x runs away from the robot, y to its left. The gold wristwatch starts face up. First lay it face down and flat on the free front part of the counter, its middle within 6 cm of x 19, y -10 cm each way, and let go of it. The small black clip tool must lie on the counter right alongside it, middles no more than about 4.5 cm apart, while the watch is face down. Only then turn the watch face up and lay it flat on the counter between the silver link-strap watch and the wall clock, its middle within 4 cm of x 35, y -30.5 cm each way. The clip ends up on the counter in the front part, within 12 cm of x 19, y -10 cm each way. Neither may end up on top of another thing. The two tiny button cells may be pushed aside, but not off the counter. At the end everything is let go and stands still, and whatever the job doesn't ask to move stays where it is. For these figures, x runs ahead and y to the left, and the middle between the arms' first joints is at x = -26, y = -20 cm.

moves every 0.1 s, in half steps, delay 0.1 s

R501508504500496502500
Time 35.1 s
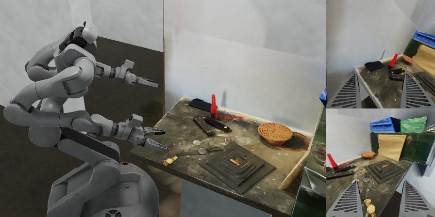C535 R507773573592538513513501401119e346720571 L492769701593533513525465410119e333720662

R503516507497492504500
R506536515495480509484
R509550523494470513485
R512556528494466515482
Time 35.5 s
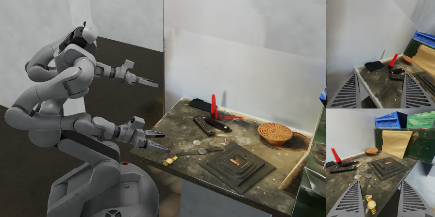C535 R507778574588543521523499403105e350726565 L492769701593533513525465410119e333720662

R514560530494464515488
R514560530492464515481
R514558528492464515487
R515554524494468513484
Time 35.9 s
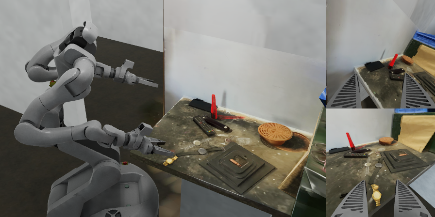C535 R508791580575554539547499412078e361739550 L492769701593533513525465410119e333720662

R514546518495474509490
R510536514495480507500
R507530509497486506500
R505524507497492504500
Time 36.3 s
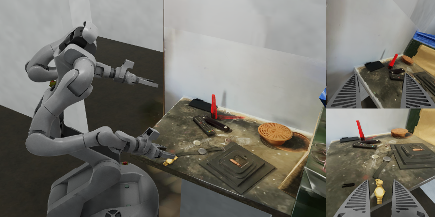C535 R510801583563561548561500421064e373745539 L492769701593533513525465410119e333720662

R503520505
R502516502500496500500
R504514501
R504512503498496500500
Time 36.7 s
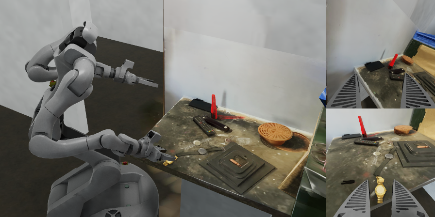C535 R510805583561562550564500423064e376746537 L492769701593533513525465410119e333720662

R502506502
R502506502
R500510502
R502510500
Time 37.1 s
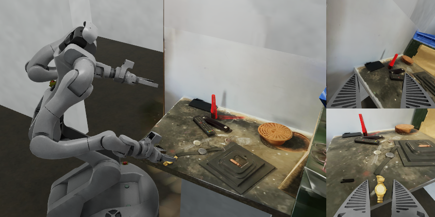C535 R510807584560562551565500424064e377746536 L492769701593533513525465410119e333720662

R502506498
hold
hold
hold
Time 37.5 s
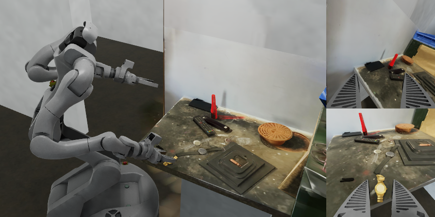C535 R511808584560562551565500424064e377746536 L492769701593533513525465410119e333720662

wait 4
R500512502500502500494
R499522504500502500494
R502524500500502500492
R502526498
R502518498
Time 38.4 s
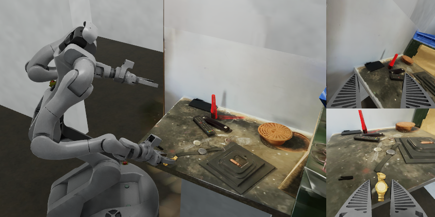C535 R510812584560562550564500424054e377747537 L492769701593533513525465410119e333720662

R503510496
R503504496500502500494
R500500498500502500494
R500500498500502500488
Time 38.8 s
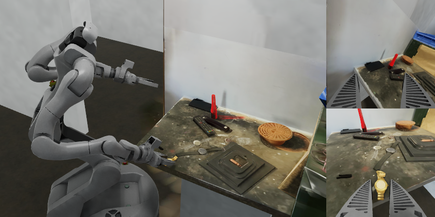C535 R510814584560562550564500423047e377747538 L492769701593533513525465410119e333720662

R500500498500502500488
R500500500500500500488
R498500500500500502488
R498502500500500502488
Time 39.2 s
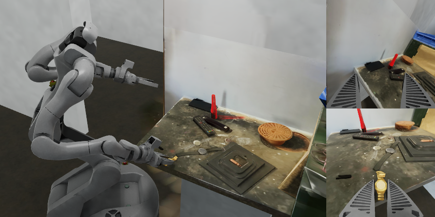C535 R511814584561562550564500423032e377747538 L492769701593533513525465410119e333720662

R498502500502500500488
R498500500502500500494
R498500500500502500494
R498486500500502502494
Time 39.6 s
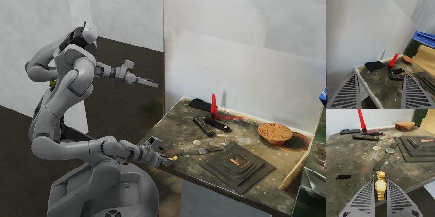C535 R511814584561562550564500423032e377747538 L492769701593533513525465410119e333720662

R498470498500500502504
R498462498
R496466501
R495482503
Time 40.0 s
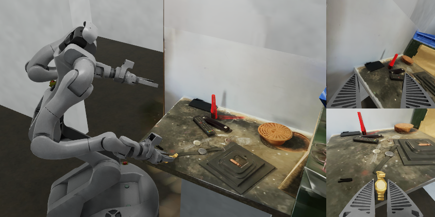C535 R511808584561562550564499423032e377747537 L492769701593533513525465410119e333720662

R496494501
R496500501
R496500501
R496500501
R496500501
R496500501
hold
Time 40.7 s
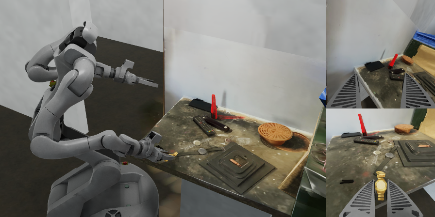C535 R511806584560562550564500423032e377747537 L492769701593533513525465410119e333721662

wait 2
R499498504504502501500 L501502496498502500500
R501496510508502501500 L503502492494502499500
R505492521518504505500 L507506481488504498494e492506541
R510484528523504507500 L510508473484506496494e490508555
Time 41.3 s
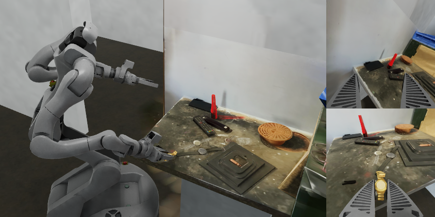C535 R510806586560561552563504423032e377747538 L492769700594533512524462411117e333721664

R515480536531506508500 L514510460480512495491
R518476545535508509500 L516510458475512494493
R520476547537508511500 L517512452471512494489e506524545
R517476549539508512500 L519512450471512492492e506524557
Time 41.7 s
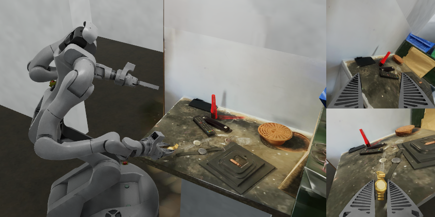C535 R512802595558552563559526424032e381752543 L495771692595531499517447417103e333724671

R517476549539508512500 L519514450473514492489
R515476551539508512500 L519512450471514494492
R517476551537508511500 L520514448469514493489
R517476551539508512500 L520514448469514492492e524536532
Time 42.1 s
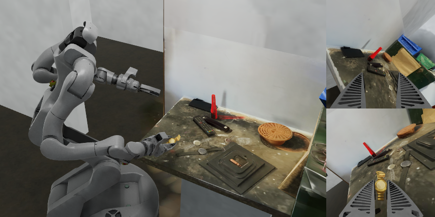C535 R514797605558538572552551431032e385757552 L498774682596524484506429429087e335730679

R517474553539508512500 L519514452471514494489e525534534
R515476553539508512500 L519512452473514494493
R515476553539506510500 L519510450473514492489
R515476553541506512500 L519510450471512492492
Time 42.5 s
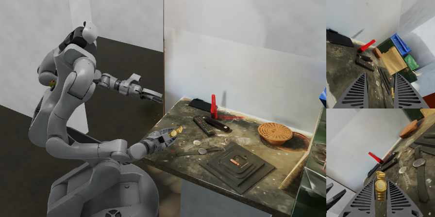C535 R517792615559522578543572446032e388761562 L502777672595515471497416446071e341737684

R517474551539508512500 L519512450469512493489
R515474553539508512500 L519512450469514493493
R515476553539508512500 L519512450469514493489
R515476551539506512500 L519510450469514493492
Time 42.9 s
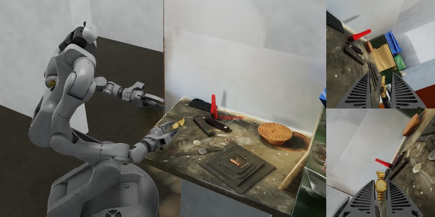C535 R519787625562506578534588467032e391762572 L505780661592503460488406467055e348745686

R510484532523504507500 L512506471482508495500
R508486527520504505500 L511504479486506496493
R509484534523504507500 L512504475484506496494
R512482532523504507500e500498514 L512504475484506496500
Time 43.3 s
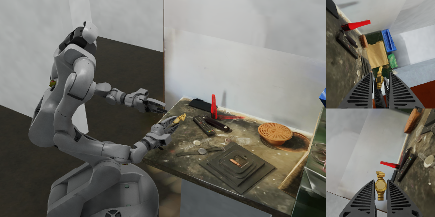C535 R521783632564495576528595483032e392761580 L507782654589494455484403481043e354750688

R509488521516504504500e496500497 L508500483488504496500
R506500513510504503500 L506500487490504497496
R504500515510502503500 L506500487492504499500
R504496517510502503500 L506500489492504499500
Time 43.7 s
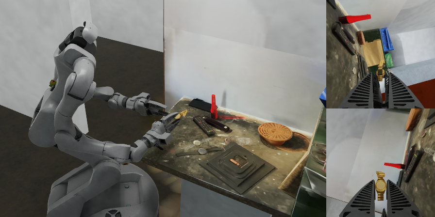C535 R522781637566488574524597493032e392761582 L509783651588488453481402489039e358753688

R506492513510502501500 L506500489492504497500
R506492513510502501500e497502490 L503500490494502497500
R505494509508502501500e495502481 L503498494
R503506505502502502500 L505500495496502499500
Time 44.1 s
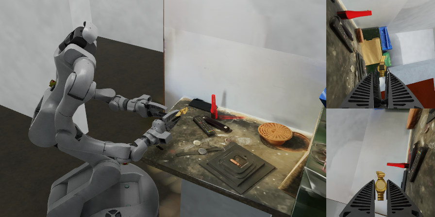C535 R523779639567484572523597501032e392761583 L509783649586486452480402494038e361755689

R503504508504500503500 L505500493494502499500
R503500510506500503500 L503498492494502499500
R503496507 L503496496
R501496506e497500493 L502496498
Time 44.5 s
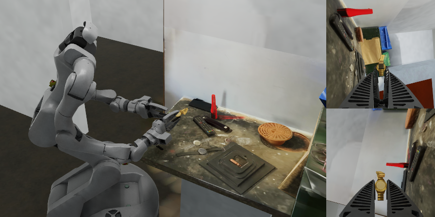C535 R523780640568483571521598503032e392761582 L510784648586484451480402496038e362756689

R501498504e497500492
R502504500
R502504500
R502504502
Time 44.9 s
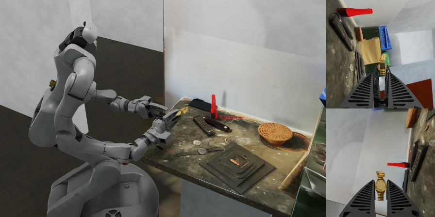C535 R523778640568482572522598504032e392761581 L510783647586484451480402497038e362756689

R502504502
hold
hold
L509496495
L520492491
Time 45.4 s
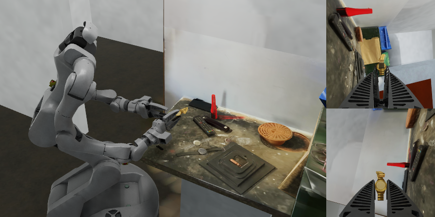C535 R523779640568483571521598503032e392761581 L510783647586484451480402497038e363756689

L515494492502500498500
L513494494
L515496494
L515500494
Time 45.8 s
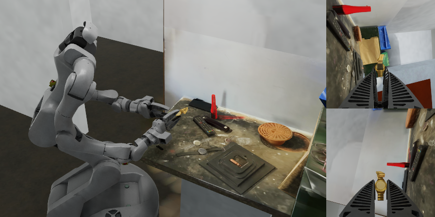C535 R523779640568483571521598503032e392761581 L513781645586483451479402498038e365757688

L513500494
L513500496
L508502497
L509502495
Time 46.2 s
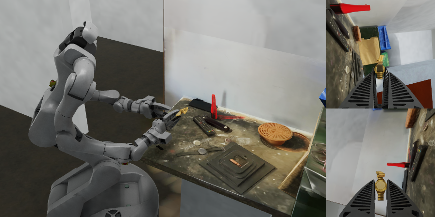C535 R523779640568483571521598503032e392761581 L515781644586483451479402498038e366758687

L509502493
L509502495
L504504499502498500494
L502504500502498500494
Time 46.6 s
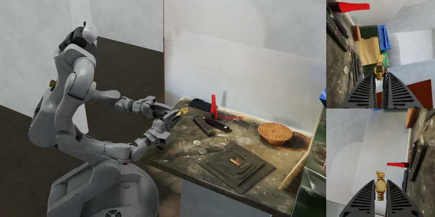C535 R523779640568483571521598503032e392761581 L517780643586483451479402498036e367758687

L500506502502500500488
L500506502502500500488
L500506500502500500488
L500502500502500498489
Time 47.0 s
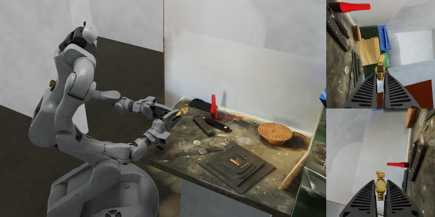C535 R523779641568483571521598503032e392761581 L517781643586483452479402497019e367758687

L500500500502500498490
L500498500502500500494
L500500500502500500494
L500500502502500500494
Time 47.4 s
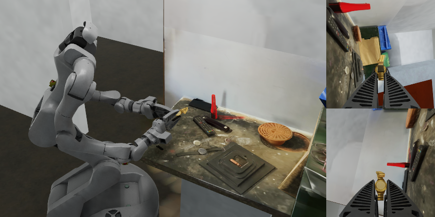C535 R523779641568483571522598503032e392761581 L517781643586483451479402497017e367759687

L500500502500500500504
hold
hold
R498500500500500500518
R498500500500500500518
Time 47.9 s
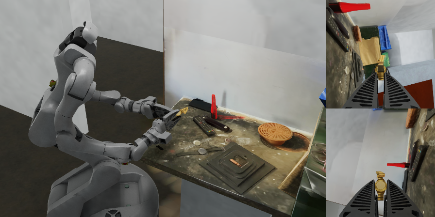C535 R523779640568483571522598503035e392761581 L517781643586483451479402497017e367759687

R500500500500500500511
hold
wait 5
R495500493 L499500504
R492502489 L499500508
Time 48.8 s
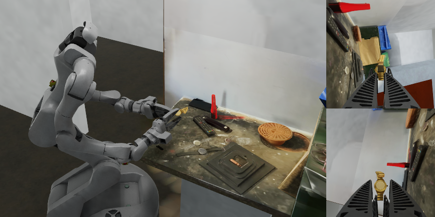C535 R523779640568483571521598503048e392761581 L517781643586483451479402497017e367758687

R488502468 L496502512506500499500
R487502452 L496504516510502499500
R486502439 L495510518518502501500
R485502433 L496516516522502501500
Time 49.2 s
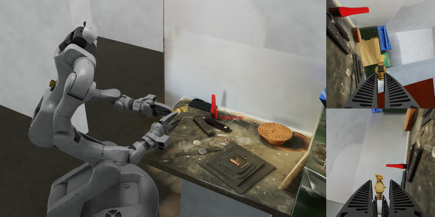C535 R521780633568483571521598503048e391761578 L517781647586485450478403492017e367758689

R488502440 L496514514520502501500
R493502438 L496518516526502502500
R494500430 L494524515536504503500
R496500457 L495516509524502501500
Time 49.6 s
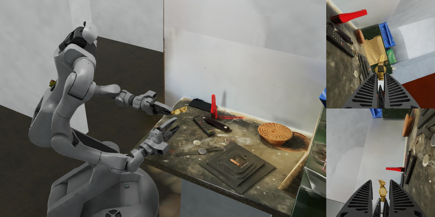C535 R520781620568483571521598503048e391762571 L516784650585495447479405476017e365757693

R497500477 L495514509524502501500
R497498475 L496522516534504503500
R499496482 L495522520538504501500
R499496494 L494524515538504501500
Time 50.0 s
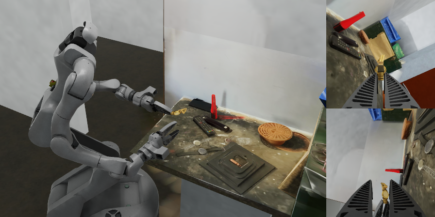C535 R519781614568483571521598503048e391762567 L516787653584507446479412457017e363754698

R500494498 L493524517540504502500
R500494498 L493522519540504502500
R500494498 L493524519538504501500
R500494498 L493524519538504501500
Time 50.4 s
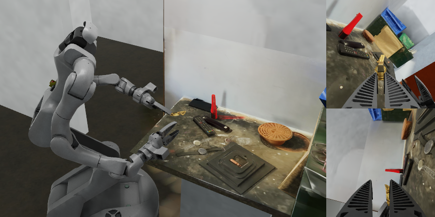C535 R519781614568483572521598503048e391762567 L515791657582522448479427435017e362752703

R500494498 L493524517540504502500
R500496498 L493524517542506502500
L493522517540506502500
L493520517538504501500
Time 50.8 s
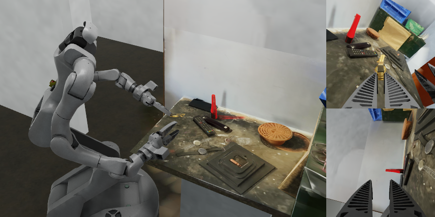C535 R519781614568483571521598503048e391762567 L514796661580538454477448418017e362749709

L493522519538504501500
L493522519538504501500
L495520520540504502500
L497518520540504502500
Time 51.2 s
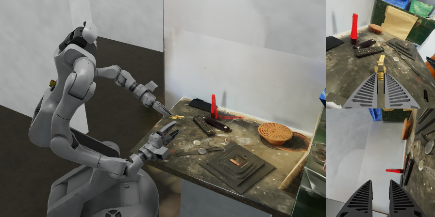C535 R519781614568483571521598503048e391762567 L513800665579550464476471407017e364748714

L499520520536504501500
L499524518532504501500
L502524514522502499500
L505522511514502498500
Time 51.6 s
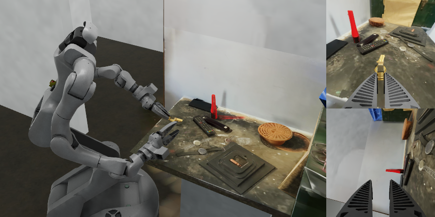C535 R519781614568483571521598503048e391762567 L512806667577559475473493404017e368747718

L505520511510500499500
L505512509508500499500
L505508507
L503510507
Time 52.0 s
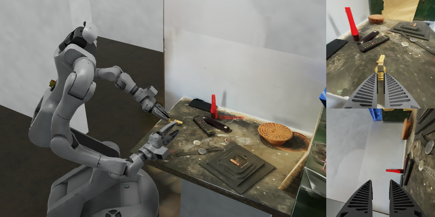C535 R519781614568483571521598503048e391762567 L512810668576560477473499404017e370747720

L503508505
L504508503
L503510505
L503506505
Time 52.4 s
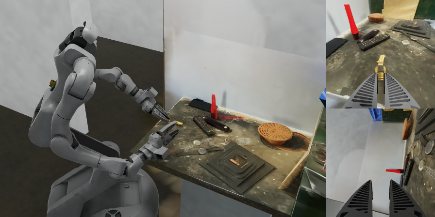C535 R519781614568483571521598503048e391762567 L512812669577560478473499404017e370747720

L502502502
L502502502
hold
hold
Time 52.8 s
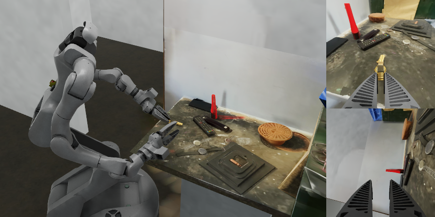C535 R519781614568483571521598503048e391762567 L512812669577560478473499404017e370747720

hold
hold
hold
hold
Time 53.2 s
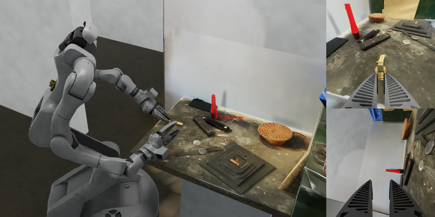C535 R519781614568483571521598503048e391762567 L512812669577560478473500404017e370747720

L500502500500500500516
L500500500500500500516
L500500500500500500510
hold
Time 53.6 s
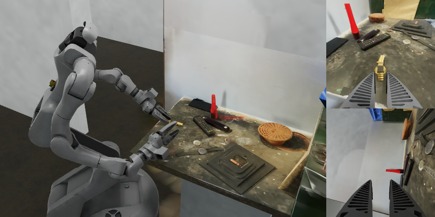C535 R519781614568483571521598503048e391762567 L512813669577560478473500404031e370747720

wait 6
L498490500
L494480501
L487466494500502500500
L480456481498504500500
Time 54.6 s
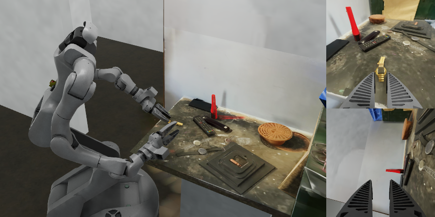C535 R519781614568483571521598503048e391762567 L512809669577560478473501404031e369747720

L480466457496512497500
L479480434497516495500
L485488447497514495500
L491496450497514495500
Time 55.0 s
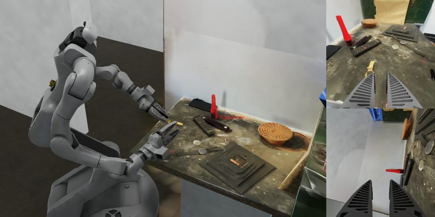C535 R519781614568483571521598503048e391762567 L508804660576557471465499406031e368745722

L491502438499516496500
L490504432499518496500
L497498461499510496500
L497500461499510494505
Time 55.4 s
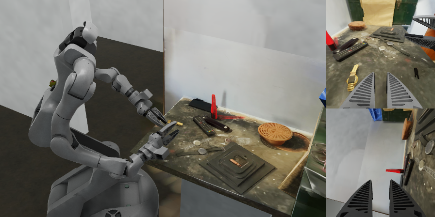C535 R519781614568483571521598503048e391762567 L505804648574555461455498411031e371745724

L494502441497516493505
L493502434497518493500
L497500437497518493500
L495500433497518493500
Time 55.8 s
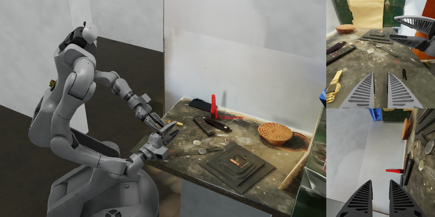C535 R519781614568483571521598503048e391762567 L503805635571551452445498417035e374746725

L497500433497516492500
L501498462499510494500
L503500468499510496500
L498506457499512496500
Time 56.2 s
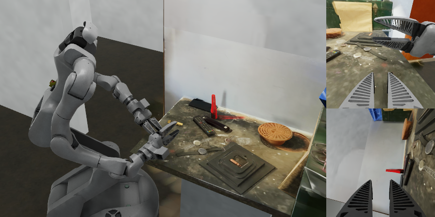C535 R519781614568483571521598503048e391762567 L501805623567548444436499423035e379748725

L500506458499510494500
L503502468499508496500
L504498484
L507504491500502498500
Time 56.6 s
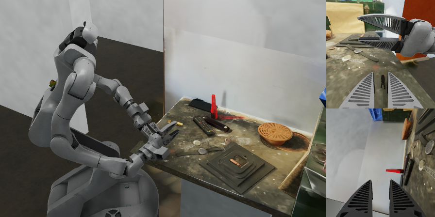C535 R519781614568483571521598503048e391762567 L500807615564546439431499427035e382750724

L504512488498504498500
L504512488
L503510492e501508490
L503506492500502498500
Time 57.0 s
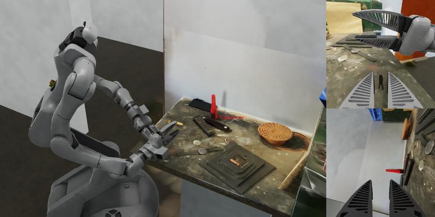C535 R519781614568483571521598503048e391762567 L499809613563545437430499429035e384751723

L503504494
L504506499
L504508501
L504508501
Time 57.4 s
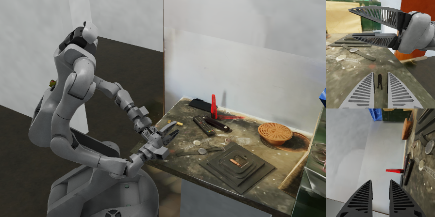C535 R519781614568483571521598503048e391762567 L499811612563545436429500430035e384752722

L504504499
L504500499
L506498501
L506498501
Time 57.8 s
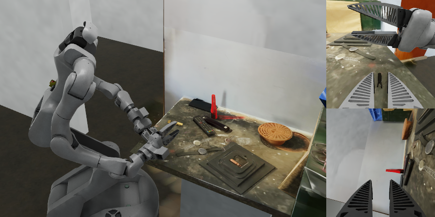C535 R519781614568483571521598503048e391762567 L499812612563545436429500430035e384752722

L504496501
L504496501
L504498501
L504498501
L504496501
L504496501
L504498501
L504498501
L504496501
L504496501
L504500503500500498495
L503504505500500498495
L503508505
L502508502
L502506500
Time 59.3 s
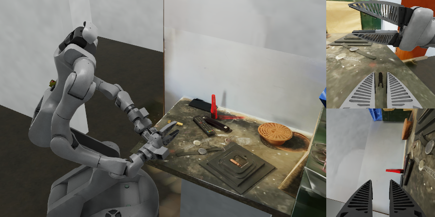C535 R519781614568483571521598503048e391762567 L500813612563544436429500430030e384752722

L504506501
L504504501
L504506501
L502504500500500500494
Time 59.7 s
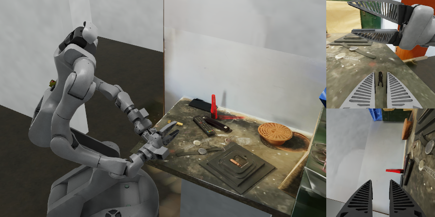C535 R519781614568483571521598503048e391762567 L500814612563544436429500430030e384752722

L502504502500500502494
L503504505500500502488
L503504505502498500488
L503504505502498500490
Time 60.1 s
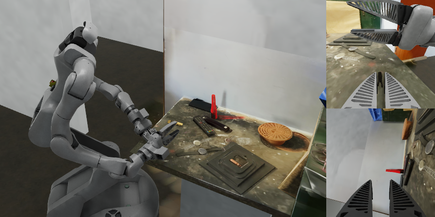C535 R519781614568483571521598503048e391762567 L500814612563544436428500430016e384752722

L503504505500500500493
L503504505500500500494
L501504504502500502494
L501504504502498502495
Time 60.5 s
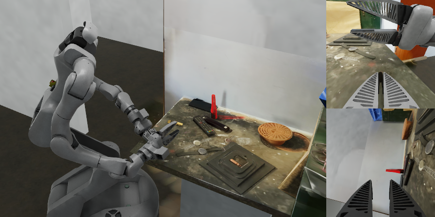C535 R519781614568483571521598503048e391762567 L500814612563543436428500430010e384752722

L503504505500498500504
L503488505
L501472504
L500464502
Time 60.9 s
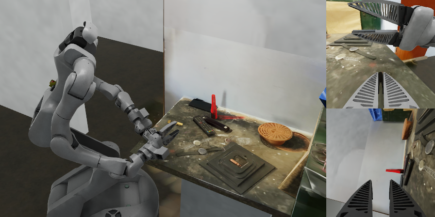C535 R519781614568483571521598503048e391762567 L500813612563544436429501430010e384752722

L498466500
L498480500
L498494500
hold
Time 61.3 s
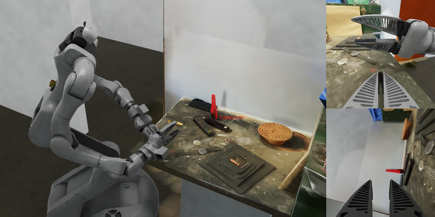C535 R519781614568483571521598503048e391762567 L500807612563543436429501430010e384751723

hold
hold
L503496505
L505490509500496502500
L509486521500488500500
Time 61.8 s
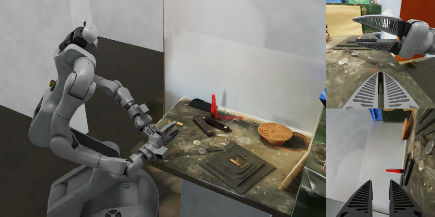C535 R519781614568483571521598503048e391762567 L500807613564544437429500429010e383751723

L513484534500480500500
L517490549500472502500
L524496560500466502500
L513500536498478502500
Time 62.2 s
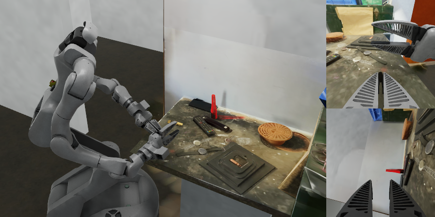C535 R519781614568483571521598503048e391762567 L504804622573544448442500419010e377751720

L513500538500478500500
L526498558500468498500
L518498543500476500500
L518500543500476500500
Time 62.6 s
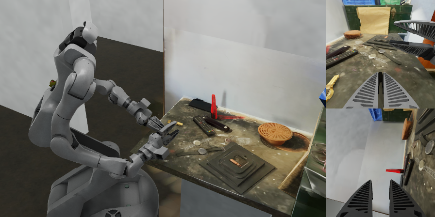C535 R519781614568483571521598503048e391762567 L508804631581544462458500409010e371751715

L525500562500468500500
L518500543500476500500
L520500545500476500500
L526502560500468500500
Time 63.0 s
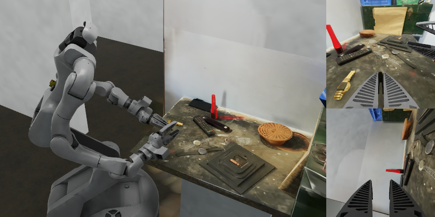C535 R519781614568483571521598503048e391762567 L512804642587544478476500403010e368753708

L518502543500476500500
L515506536500478500500e492510454
L518510545500476500500
L515508535498480500500
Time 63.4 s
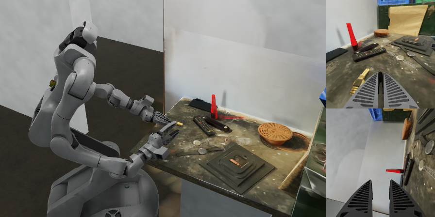C535 R519781614568483571521598503048e391762567 L516805652589545494494500400010e366755700

L512512526500486498500
L511516520500488498500
L512514516500490498500
L510508512500494498500
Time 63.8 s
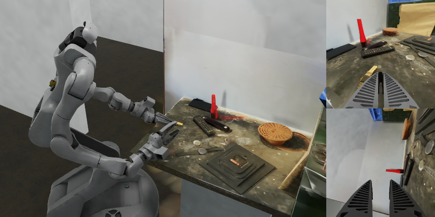C535 R519781614568483571521598503048e391762567 L517809657589545504504499400010e366757695

L509506505
L508506503
L505506505
L506508503
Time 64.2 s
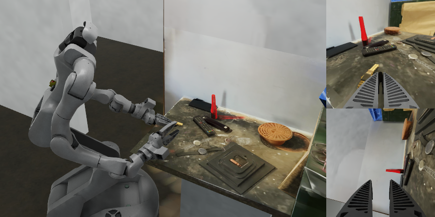C535 R519781614568483571521598503048e391762567 L518811658589545505506499400010e367757693

L506508501
L506504501
L506500501
L504500501
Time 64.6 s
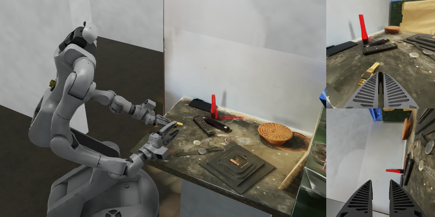C535 R519781614568483571521598503048e391762567 L518813658589545505506500400010e367757694

L504500501
L504498499
L504498499
L504496499
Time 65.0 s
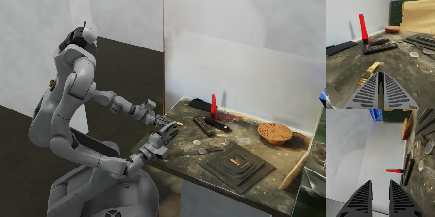C535 R519781614568483571521598503048e391762567 L518814659589544505506500400010e367757694

L504496499
L504496499
L504496499
L506496499
L506496499
L504496499
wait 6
L500500500500498500514
L500500500500498500506
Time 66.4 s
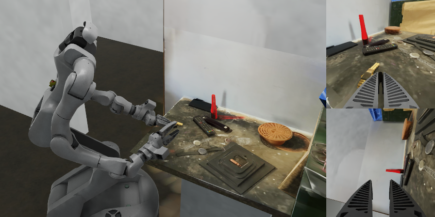C535 R519781614568483571521598503048e391762567 L519813658590544505506499400012e368758693

hold
hold
hold
hold
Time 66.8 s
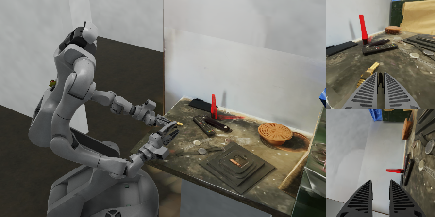C535 R519781614568483571521598503048e391762567 L519813658589544506507499400016e368758693

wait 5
L496490499
L494480499
L486468502502504502500
L477460505501506504500
L477464517501514510514
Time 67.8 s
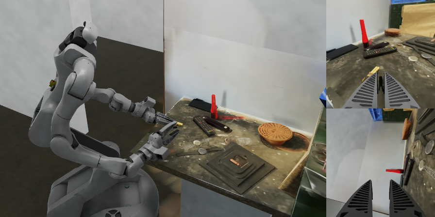C535 R519781614568483571521598503048e391762567 L518807659590544505506500400016e366757695

L477472523502522514514
L478480525502530516523
L480488525501532518517
L488494512502520512508
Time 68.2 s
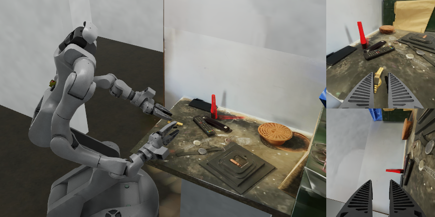C535 R519781614568483571521598503048e391762567 L514802665585552492490501401040e365753705

L493498509501518510513
L490504515498522512512
L494502513501516508506
L496508501501508504505
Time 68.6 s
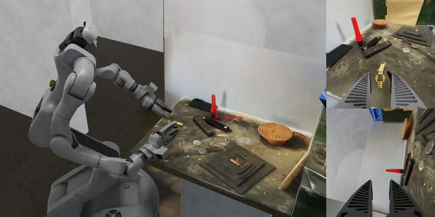C535 R519781614568483571521598503048e391762567 L513802669579559481477500403055e368751713

L496514497500506502505
L496516499
L496514499
L494510497499502504500
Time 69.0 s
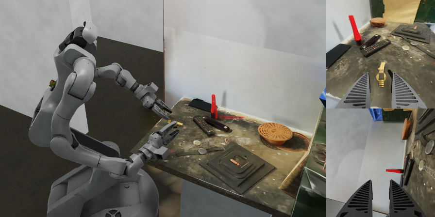C535 R519781614568483571521598503048e391762567 L513804669578560479473501404059e369750716

L492512497
L497510495
L497512495
L497508495
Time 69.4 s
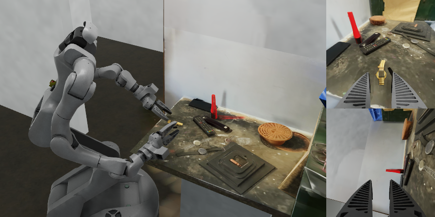C535 R519781614568483571521598503048e391762567 L513806670577561479473501404059e370750716

L497504495
L497502495
L496502497
L496504497
L496504497
L496502497
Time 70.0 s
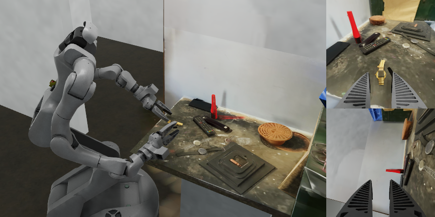C535 R519781614568483571521598503048e391762567 L513806669577561479473501404059e370750717

L496502497
L496502497
L496500497
L496502497
L496502497
L496502497
L496506497498502500494
L496512497498502500494
L496524497500500502488
L496530497500500502488
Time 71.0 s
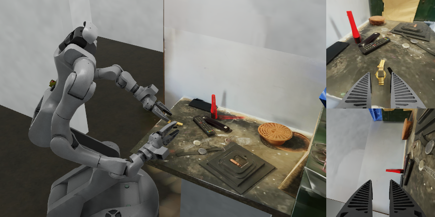C535 R519781614568483571521598503048e391762567 L513808669577560478472500404050e369749717

L498526500500500500488
L498520500500500500494
L494516499
L496510499
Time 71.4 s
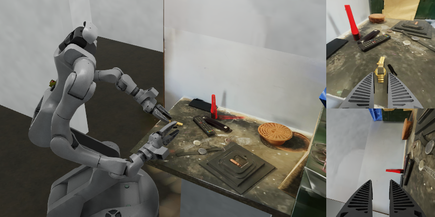C535 R519781614568483571521598503048e391762567 L513812669577560478473500404035e369749717

L496508499500502500494
L496504499500502500494
L494504499500500502488
L496504499500500502488
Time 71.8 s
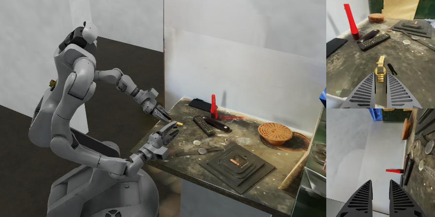C535 R519781614568483571521598503048e391762567 L513813669577560478472500404026e369749717

L496502499500500502488
L496502499500500500490
L496502499500500500494
L498502500500500500494
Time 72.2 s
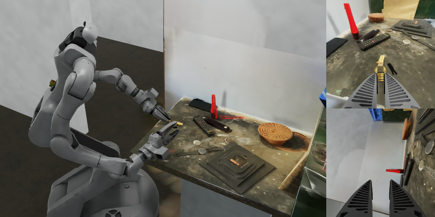C535 R519781614568483571521598503048e391762567 L513813669577560478472500404018e369749717

L496486499500500502494
L496470499500500502504
L498462498
L499464496
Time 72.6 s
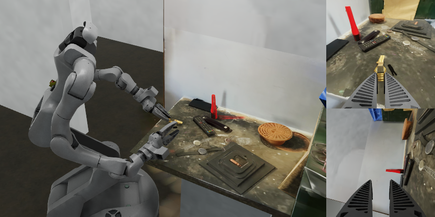C535 R519781614568483571521598503048e391762567 L512809669577561478473500404018e369749717

L499478496
L499492496
hold
hold
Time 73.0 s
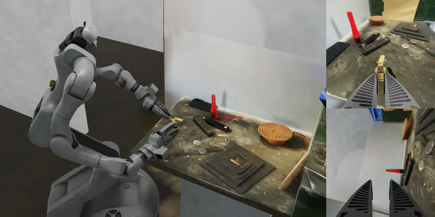C535 R519781614568483571521598503048e391762567 L512806669577561478473500404018e370749717

L499498496496500499500
R500500502 L501496494492500499500
R499500504 L500492486482498499500
R499500508 L499490482474498500500
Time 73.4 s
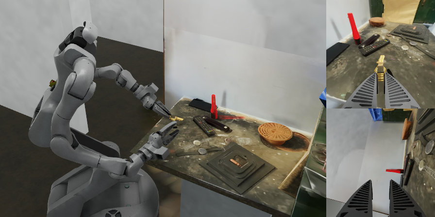C535 R519781614568483571521598503048e391762567 L513804669577559476473496404018e369749716

R498502512 L499486478468498499500
R498504514 L499484476462496501500
R498504516 L500484474460496500500
R497502518 L499484476460496498500
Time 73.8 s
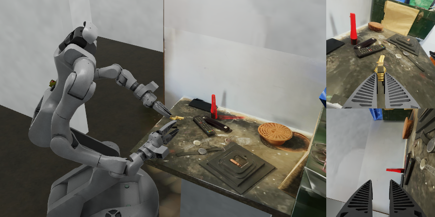C535 R519780616568482571522598504048e391762568 L514801664578551464475473407018e365750711

R499502520 L501482476460494498500
R499504522 L501482478460494500500
R499504524 L501482476460496500500
R496504526 L503482478460496498500
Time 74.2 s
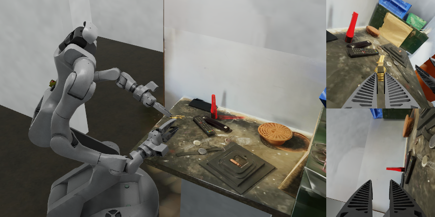C535 R519780620568482571522598504048e390762570 L514797659580539453477448418018e363752705

R496502530 L505478479460494498500
R497502532 L505478479460494498500
R498502530 L505478479460496498500
R498502526 L507478481460496498500
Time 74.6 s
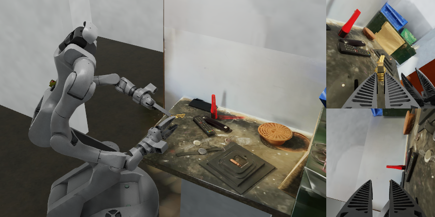C535 R518780626568482572522598504048e389761573 L514793654581523447479426436018e362754699

R499502524 L507476481460494498500
R499502522 L507476481460494498500
R497504520 L505478479460496498500
R497504518 L505478479462496499500
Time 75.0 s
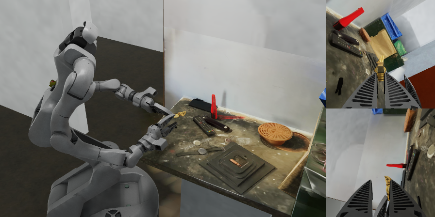C535 R517780630568482571522598504048e388760575 L515788650583507445480411459018e364756693

R500502512 L504486486476496499500e508508471
R501502508500500500505 L504488488480496499500
R499502508500500500505 L504486486476498499500
R499502510 L502486486476498499500
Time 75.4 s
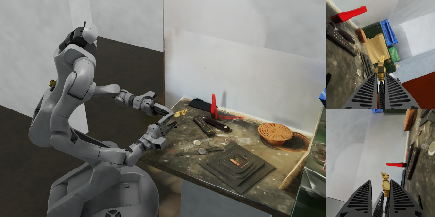C535 R517781632568482571522598504051e388760577 L516785647585496447480405476018e365757687

R501500508 L501492490484498500500
R501502504 L501492492488500500500
R499502504 L501490492486500498500
R499502506e493498493 L501490490484498498500
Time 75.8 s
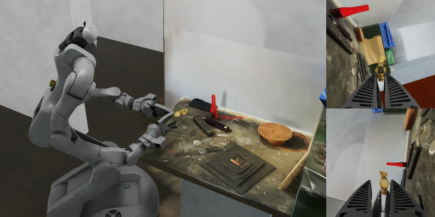C535 R517781633568482571522598504052e388760577 L517783645585489449480403486018e367758684

R499502506e493498493 L501492492486498500500
R500504502 L501490494488498500500
R499504504 L501492494490500499500e503500507
L499496494492500499500e502500512
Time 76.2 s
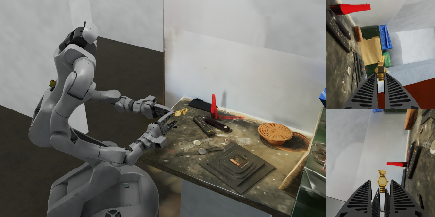C535 R517780634568482572522597504052e387760576 L517782643586485451480402495018e367759683

hold
hold
hold
hold
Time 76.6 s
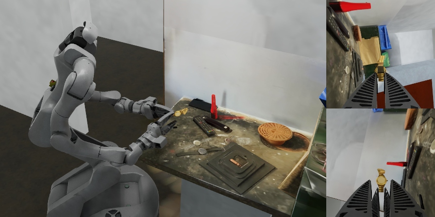C535 R517781635568482571522598504052e387760576 L517781643586483451479402497018e368759684

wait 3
R509498509498502502500
R516498516
R512494512
R513494510
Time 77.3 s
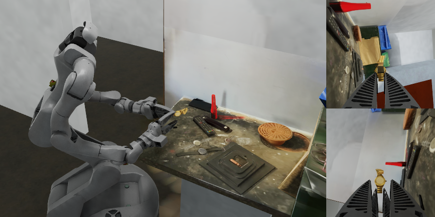C535 R518781636569484571520598503052e387760578 L517781643586483451479402497018e368759684

R512496512
R512496512
R511496510
R511496510
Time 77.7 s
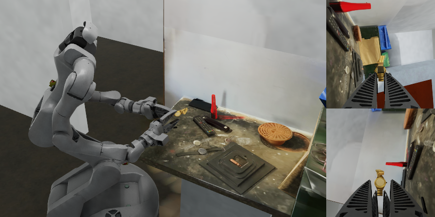C535 R520781639569484571520598503052e389760579 L517781643586483451479402497018e368759684

R509496507e501502490
R507496505e501502490
R510498503
R509496505
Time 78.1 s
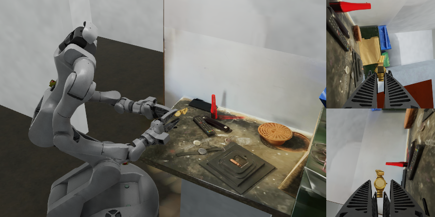C535 R521780640569484571520598502052e389760578 L517781643586483451479402497018e368759684

R506496503500500498494
R502496500500502498494
R502496500500500500488
R500496500500500500488
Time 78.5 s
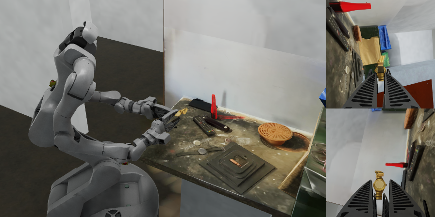C535 R522780641569484571521598502043e390761579 L517781643586483451479402497018e368759684

R500496500500500500488
R500498498500500500488
R500500498500500500488
R500500498500500500488
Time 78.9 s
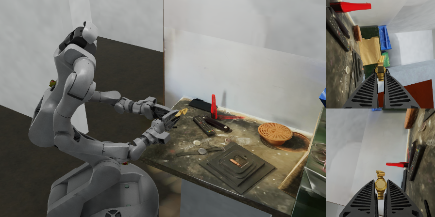C535 R522780641569484571521598503032e390761579 L517782643586483451479402497018e368759684

R500500498500500500494
R500500500500500500494
R500500500500500500494
R500500498500500500504
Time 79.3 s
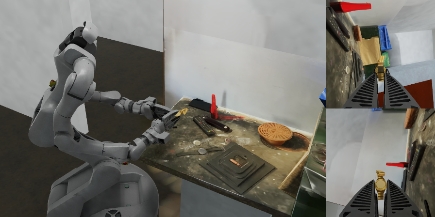C535 R522780641569484571521598503032e390761579 L517782643586483451479402497018e368759684

hold
hold
L500498500500500500515
L500498500500500500515
L500500500500500500510
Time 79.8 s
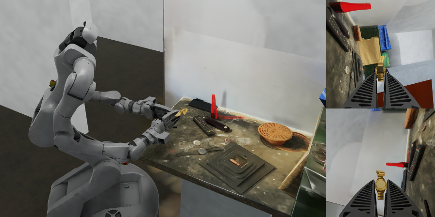C535 R522780641569484571521598502032e390761579 L517781643586483451479402497026e368759684

hold
hold
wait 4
R501500496 L497504504
R501500494 L493504507
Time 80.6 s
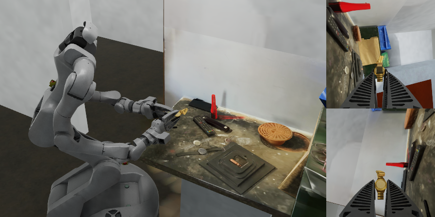C535 R522780640569484571521598502032e390761579 L517781643586483451479402497031e367759684

R508500487494500499500 L483504520
R513502482490500497500 L473504531
R521504481480500495500 L465506544
R529510484472498496500 L460508553
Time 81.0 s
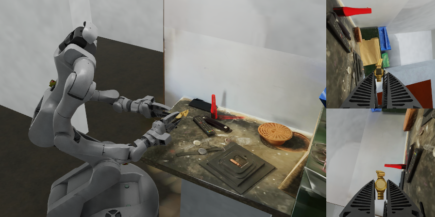C535 R524781637569487571521598497032e391761577 L513782648586483452479402497031e365757686

R535512485466498495500 L460508553
R538514487463498493500 L465510549
R540512488461500492500 L475508533
R540512488461500492500 L485504520
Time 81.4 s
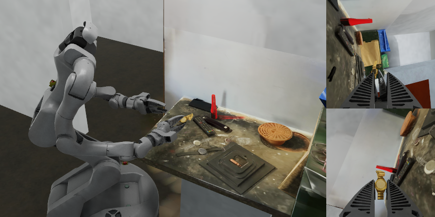C535 R531786634568503573524593474032e394763573 L506783659586483452479402497031e361755691

R538510487463498493500 L493502509
R538512487462498495500 L497502504
R540512488460498494500
R542510492461498492500
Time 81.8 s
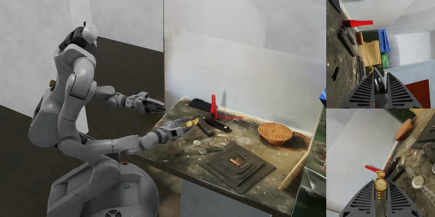C535 R538790631569521570526582449032e400765569 L505784660586483451479402497031e361754693

R542508492461498492500
R540510490463498493500
R540508490463498493500
R540510488463500493500
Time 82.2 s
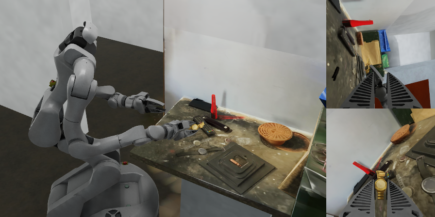C535 R546794628569538562530563429032e408766567 L505784660586483451479402497031e361754693

R542508488461500492500
R544510488461498492500
R544506486461498492500
R545508484461500492500
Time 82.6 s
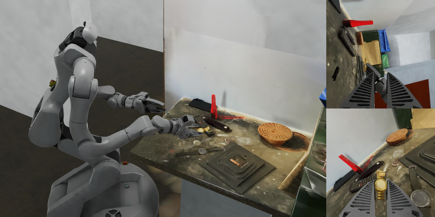C535 R554798625570551550532540414032e417767566 L505784660586483451479402497031e361754693

R544508486463500493500
R542510486462500495500
R540518486466500495500
R536522487471498494500e542494490
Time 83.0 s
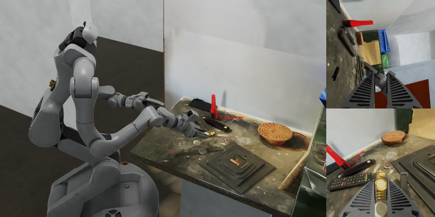C535 R561803622572560535533514407032e427767566 L505784660586483451479402497031e361754693

R524514489482500495500e524496485
R518512490490500497500
R510518499494500497500
R510520497
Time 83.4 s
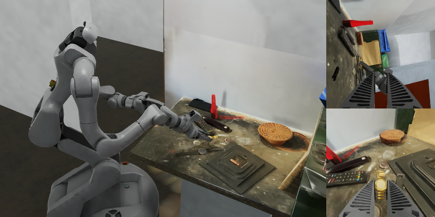C535 R564807621573562528534503406032e432766565 L505784660586483451479402497031e361754693

R508514499496500497500
R504512501
R504508503
R504508501
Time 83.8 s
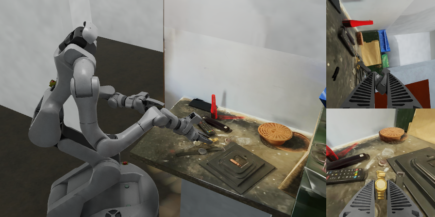C535 R565811620573563527534500406032e432766564 L505784660586483451479402497031e361754693

R502508502
R502510502
R499508504
R500506502
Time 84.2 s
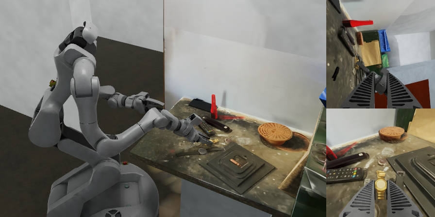C535 R566813620574562526534500406032e432766564 L505784660586483451479402497031e361754693

R500504502
hold
hold
hold
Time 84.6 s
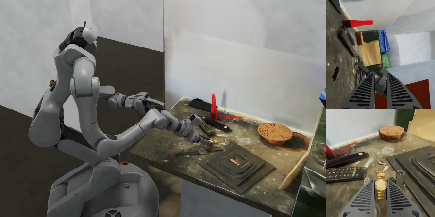C535 R566814620574562527534500406032e431766564 L505784660586483451479402497031e361754693

hold
hold
hold
R500500502500500500518
R500500500500500500518
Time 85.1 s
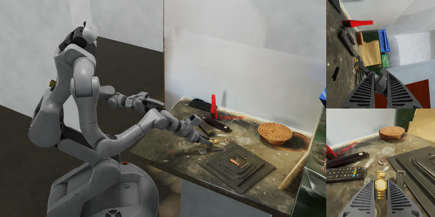C535 R566814620574562527534500406035e431766564 L505784660586483451479402497031e361754693

R502500500500500500511
hold
hold
hold
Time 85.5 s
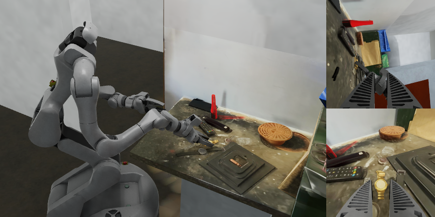C535 R566814620574562527534500406048e431766564 L505784660586483451479402497031e361754693

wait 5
R498494500
R496488499
R489470494
R481456489
R471444490
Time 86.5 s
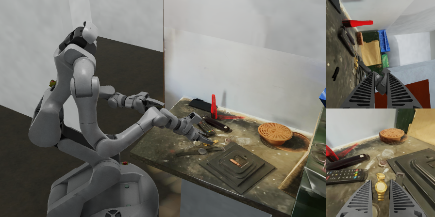C535 R565809620574562527534500406048e431767564 L505784660586483451479402497031e361754693

R465436489
R467438491
R469446492
R477464493e505498495
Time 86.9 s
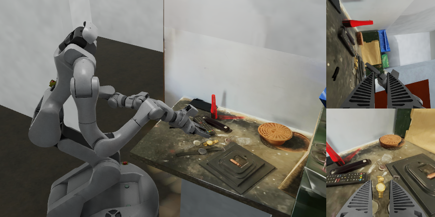C535 R559796618574562527534500406048e431767566 L505784660586483451479402497031e361754693

R484480496e508498485
R495492489
R499496494
R499500496
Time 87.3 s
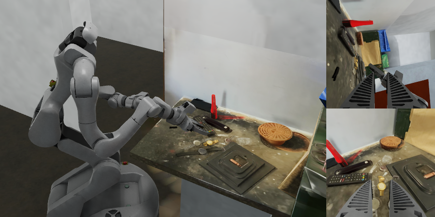C535 R557792618574562527534500406048e431767565 L505784660586483451479402497031e361754693

hold
hold
hold
hold
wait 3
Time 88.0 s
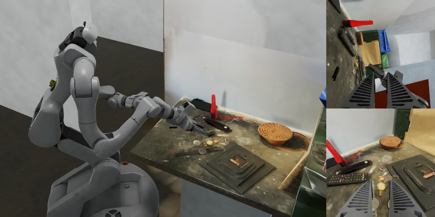C535 R557792617574562527534500406048e431767565 L505784660586483451479402497031e361754693

hold
hold
hold
hold
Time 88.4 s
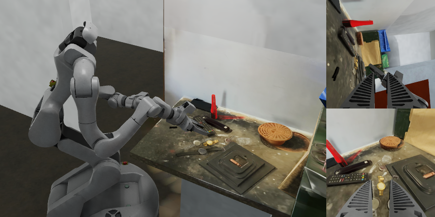C535 R557792617574562527534500406048e431767565 L505784660586483451479402497031e361754693

hold
hold
hold
hold
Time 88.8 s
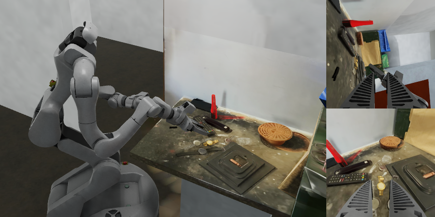C535 R557792617574562527534500406048e431767565 L505784660586483451479402497031e361754693

hold
hold
hold
hold
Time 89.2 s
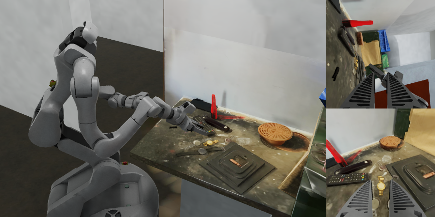C535 R557792617574562527534500406048e431767565 L505784660586483451479402497031e361754693

done
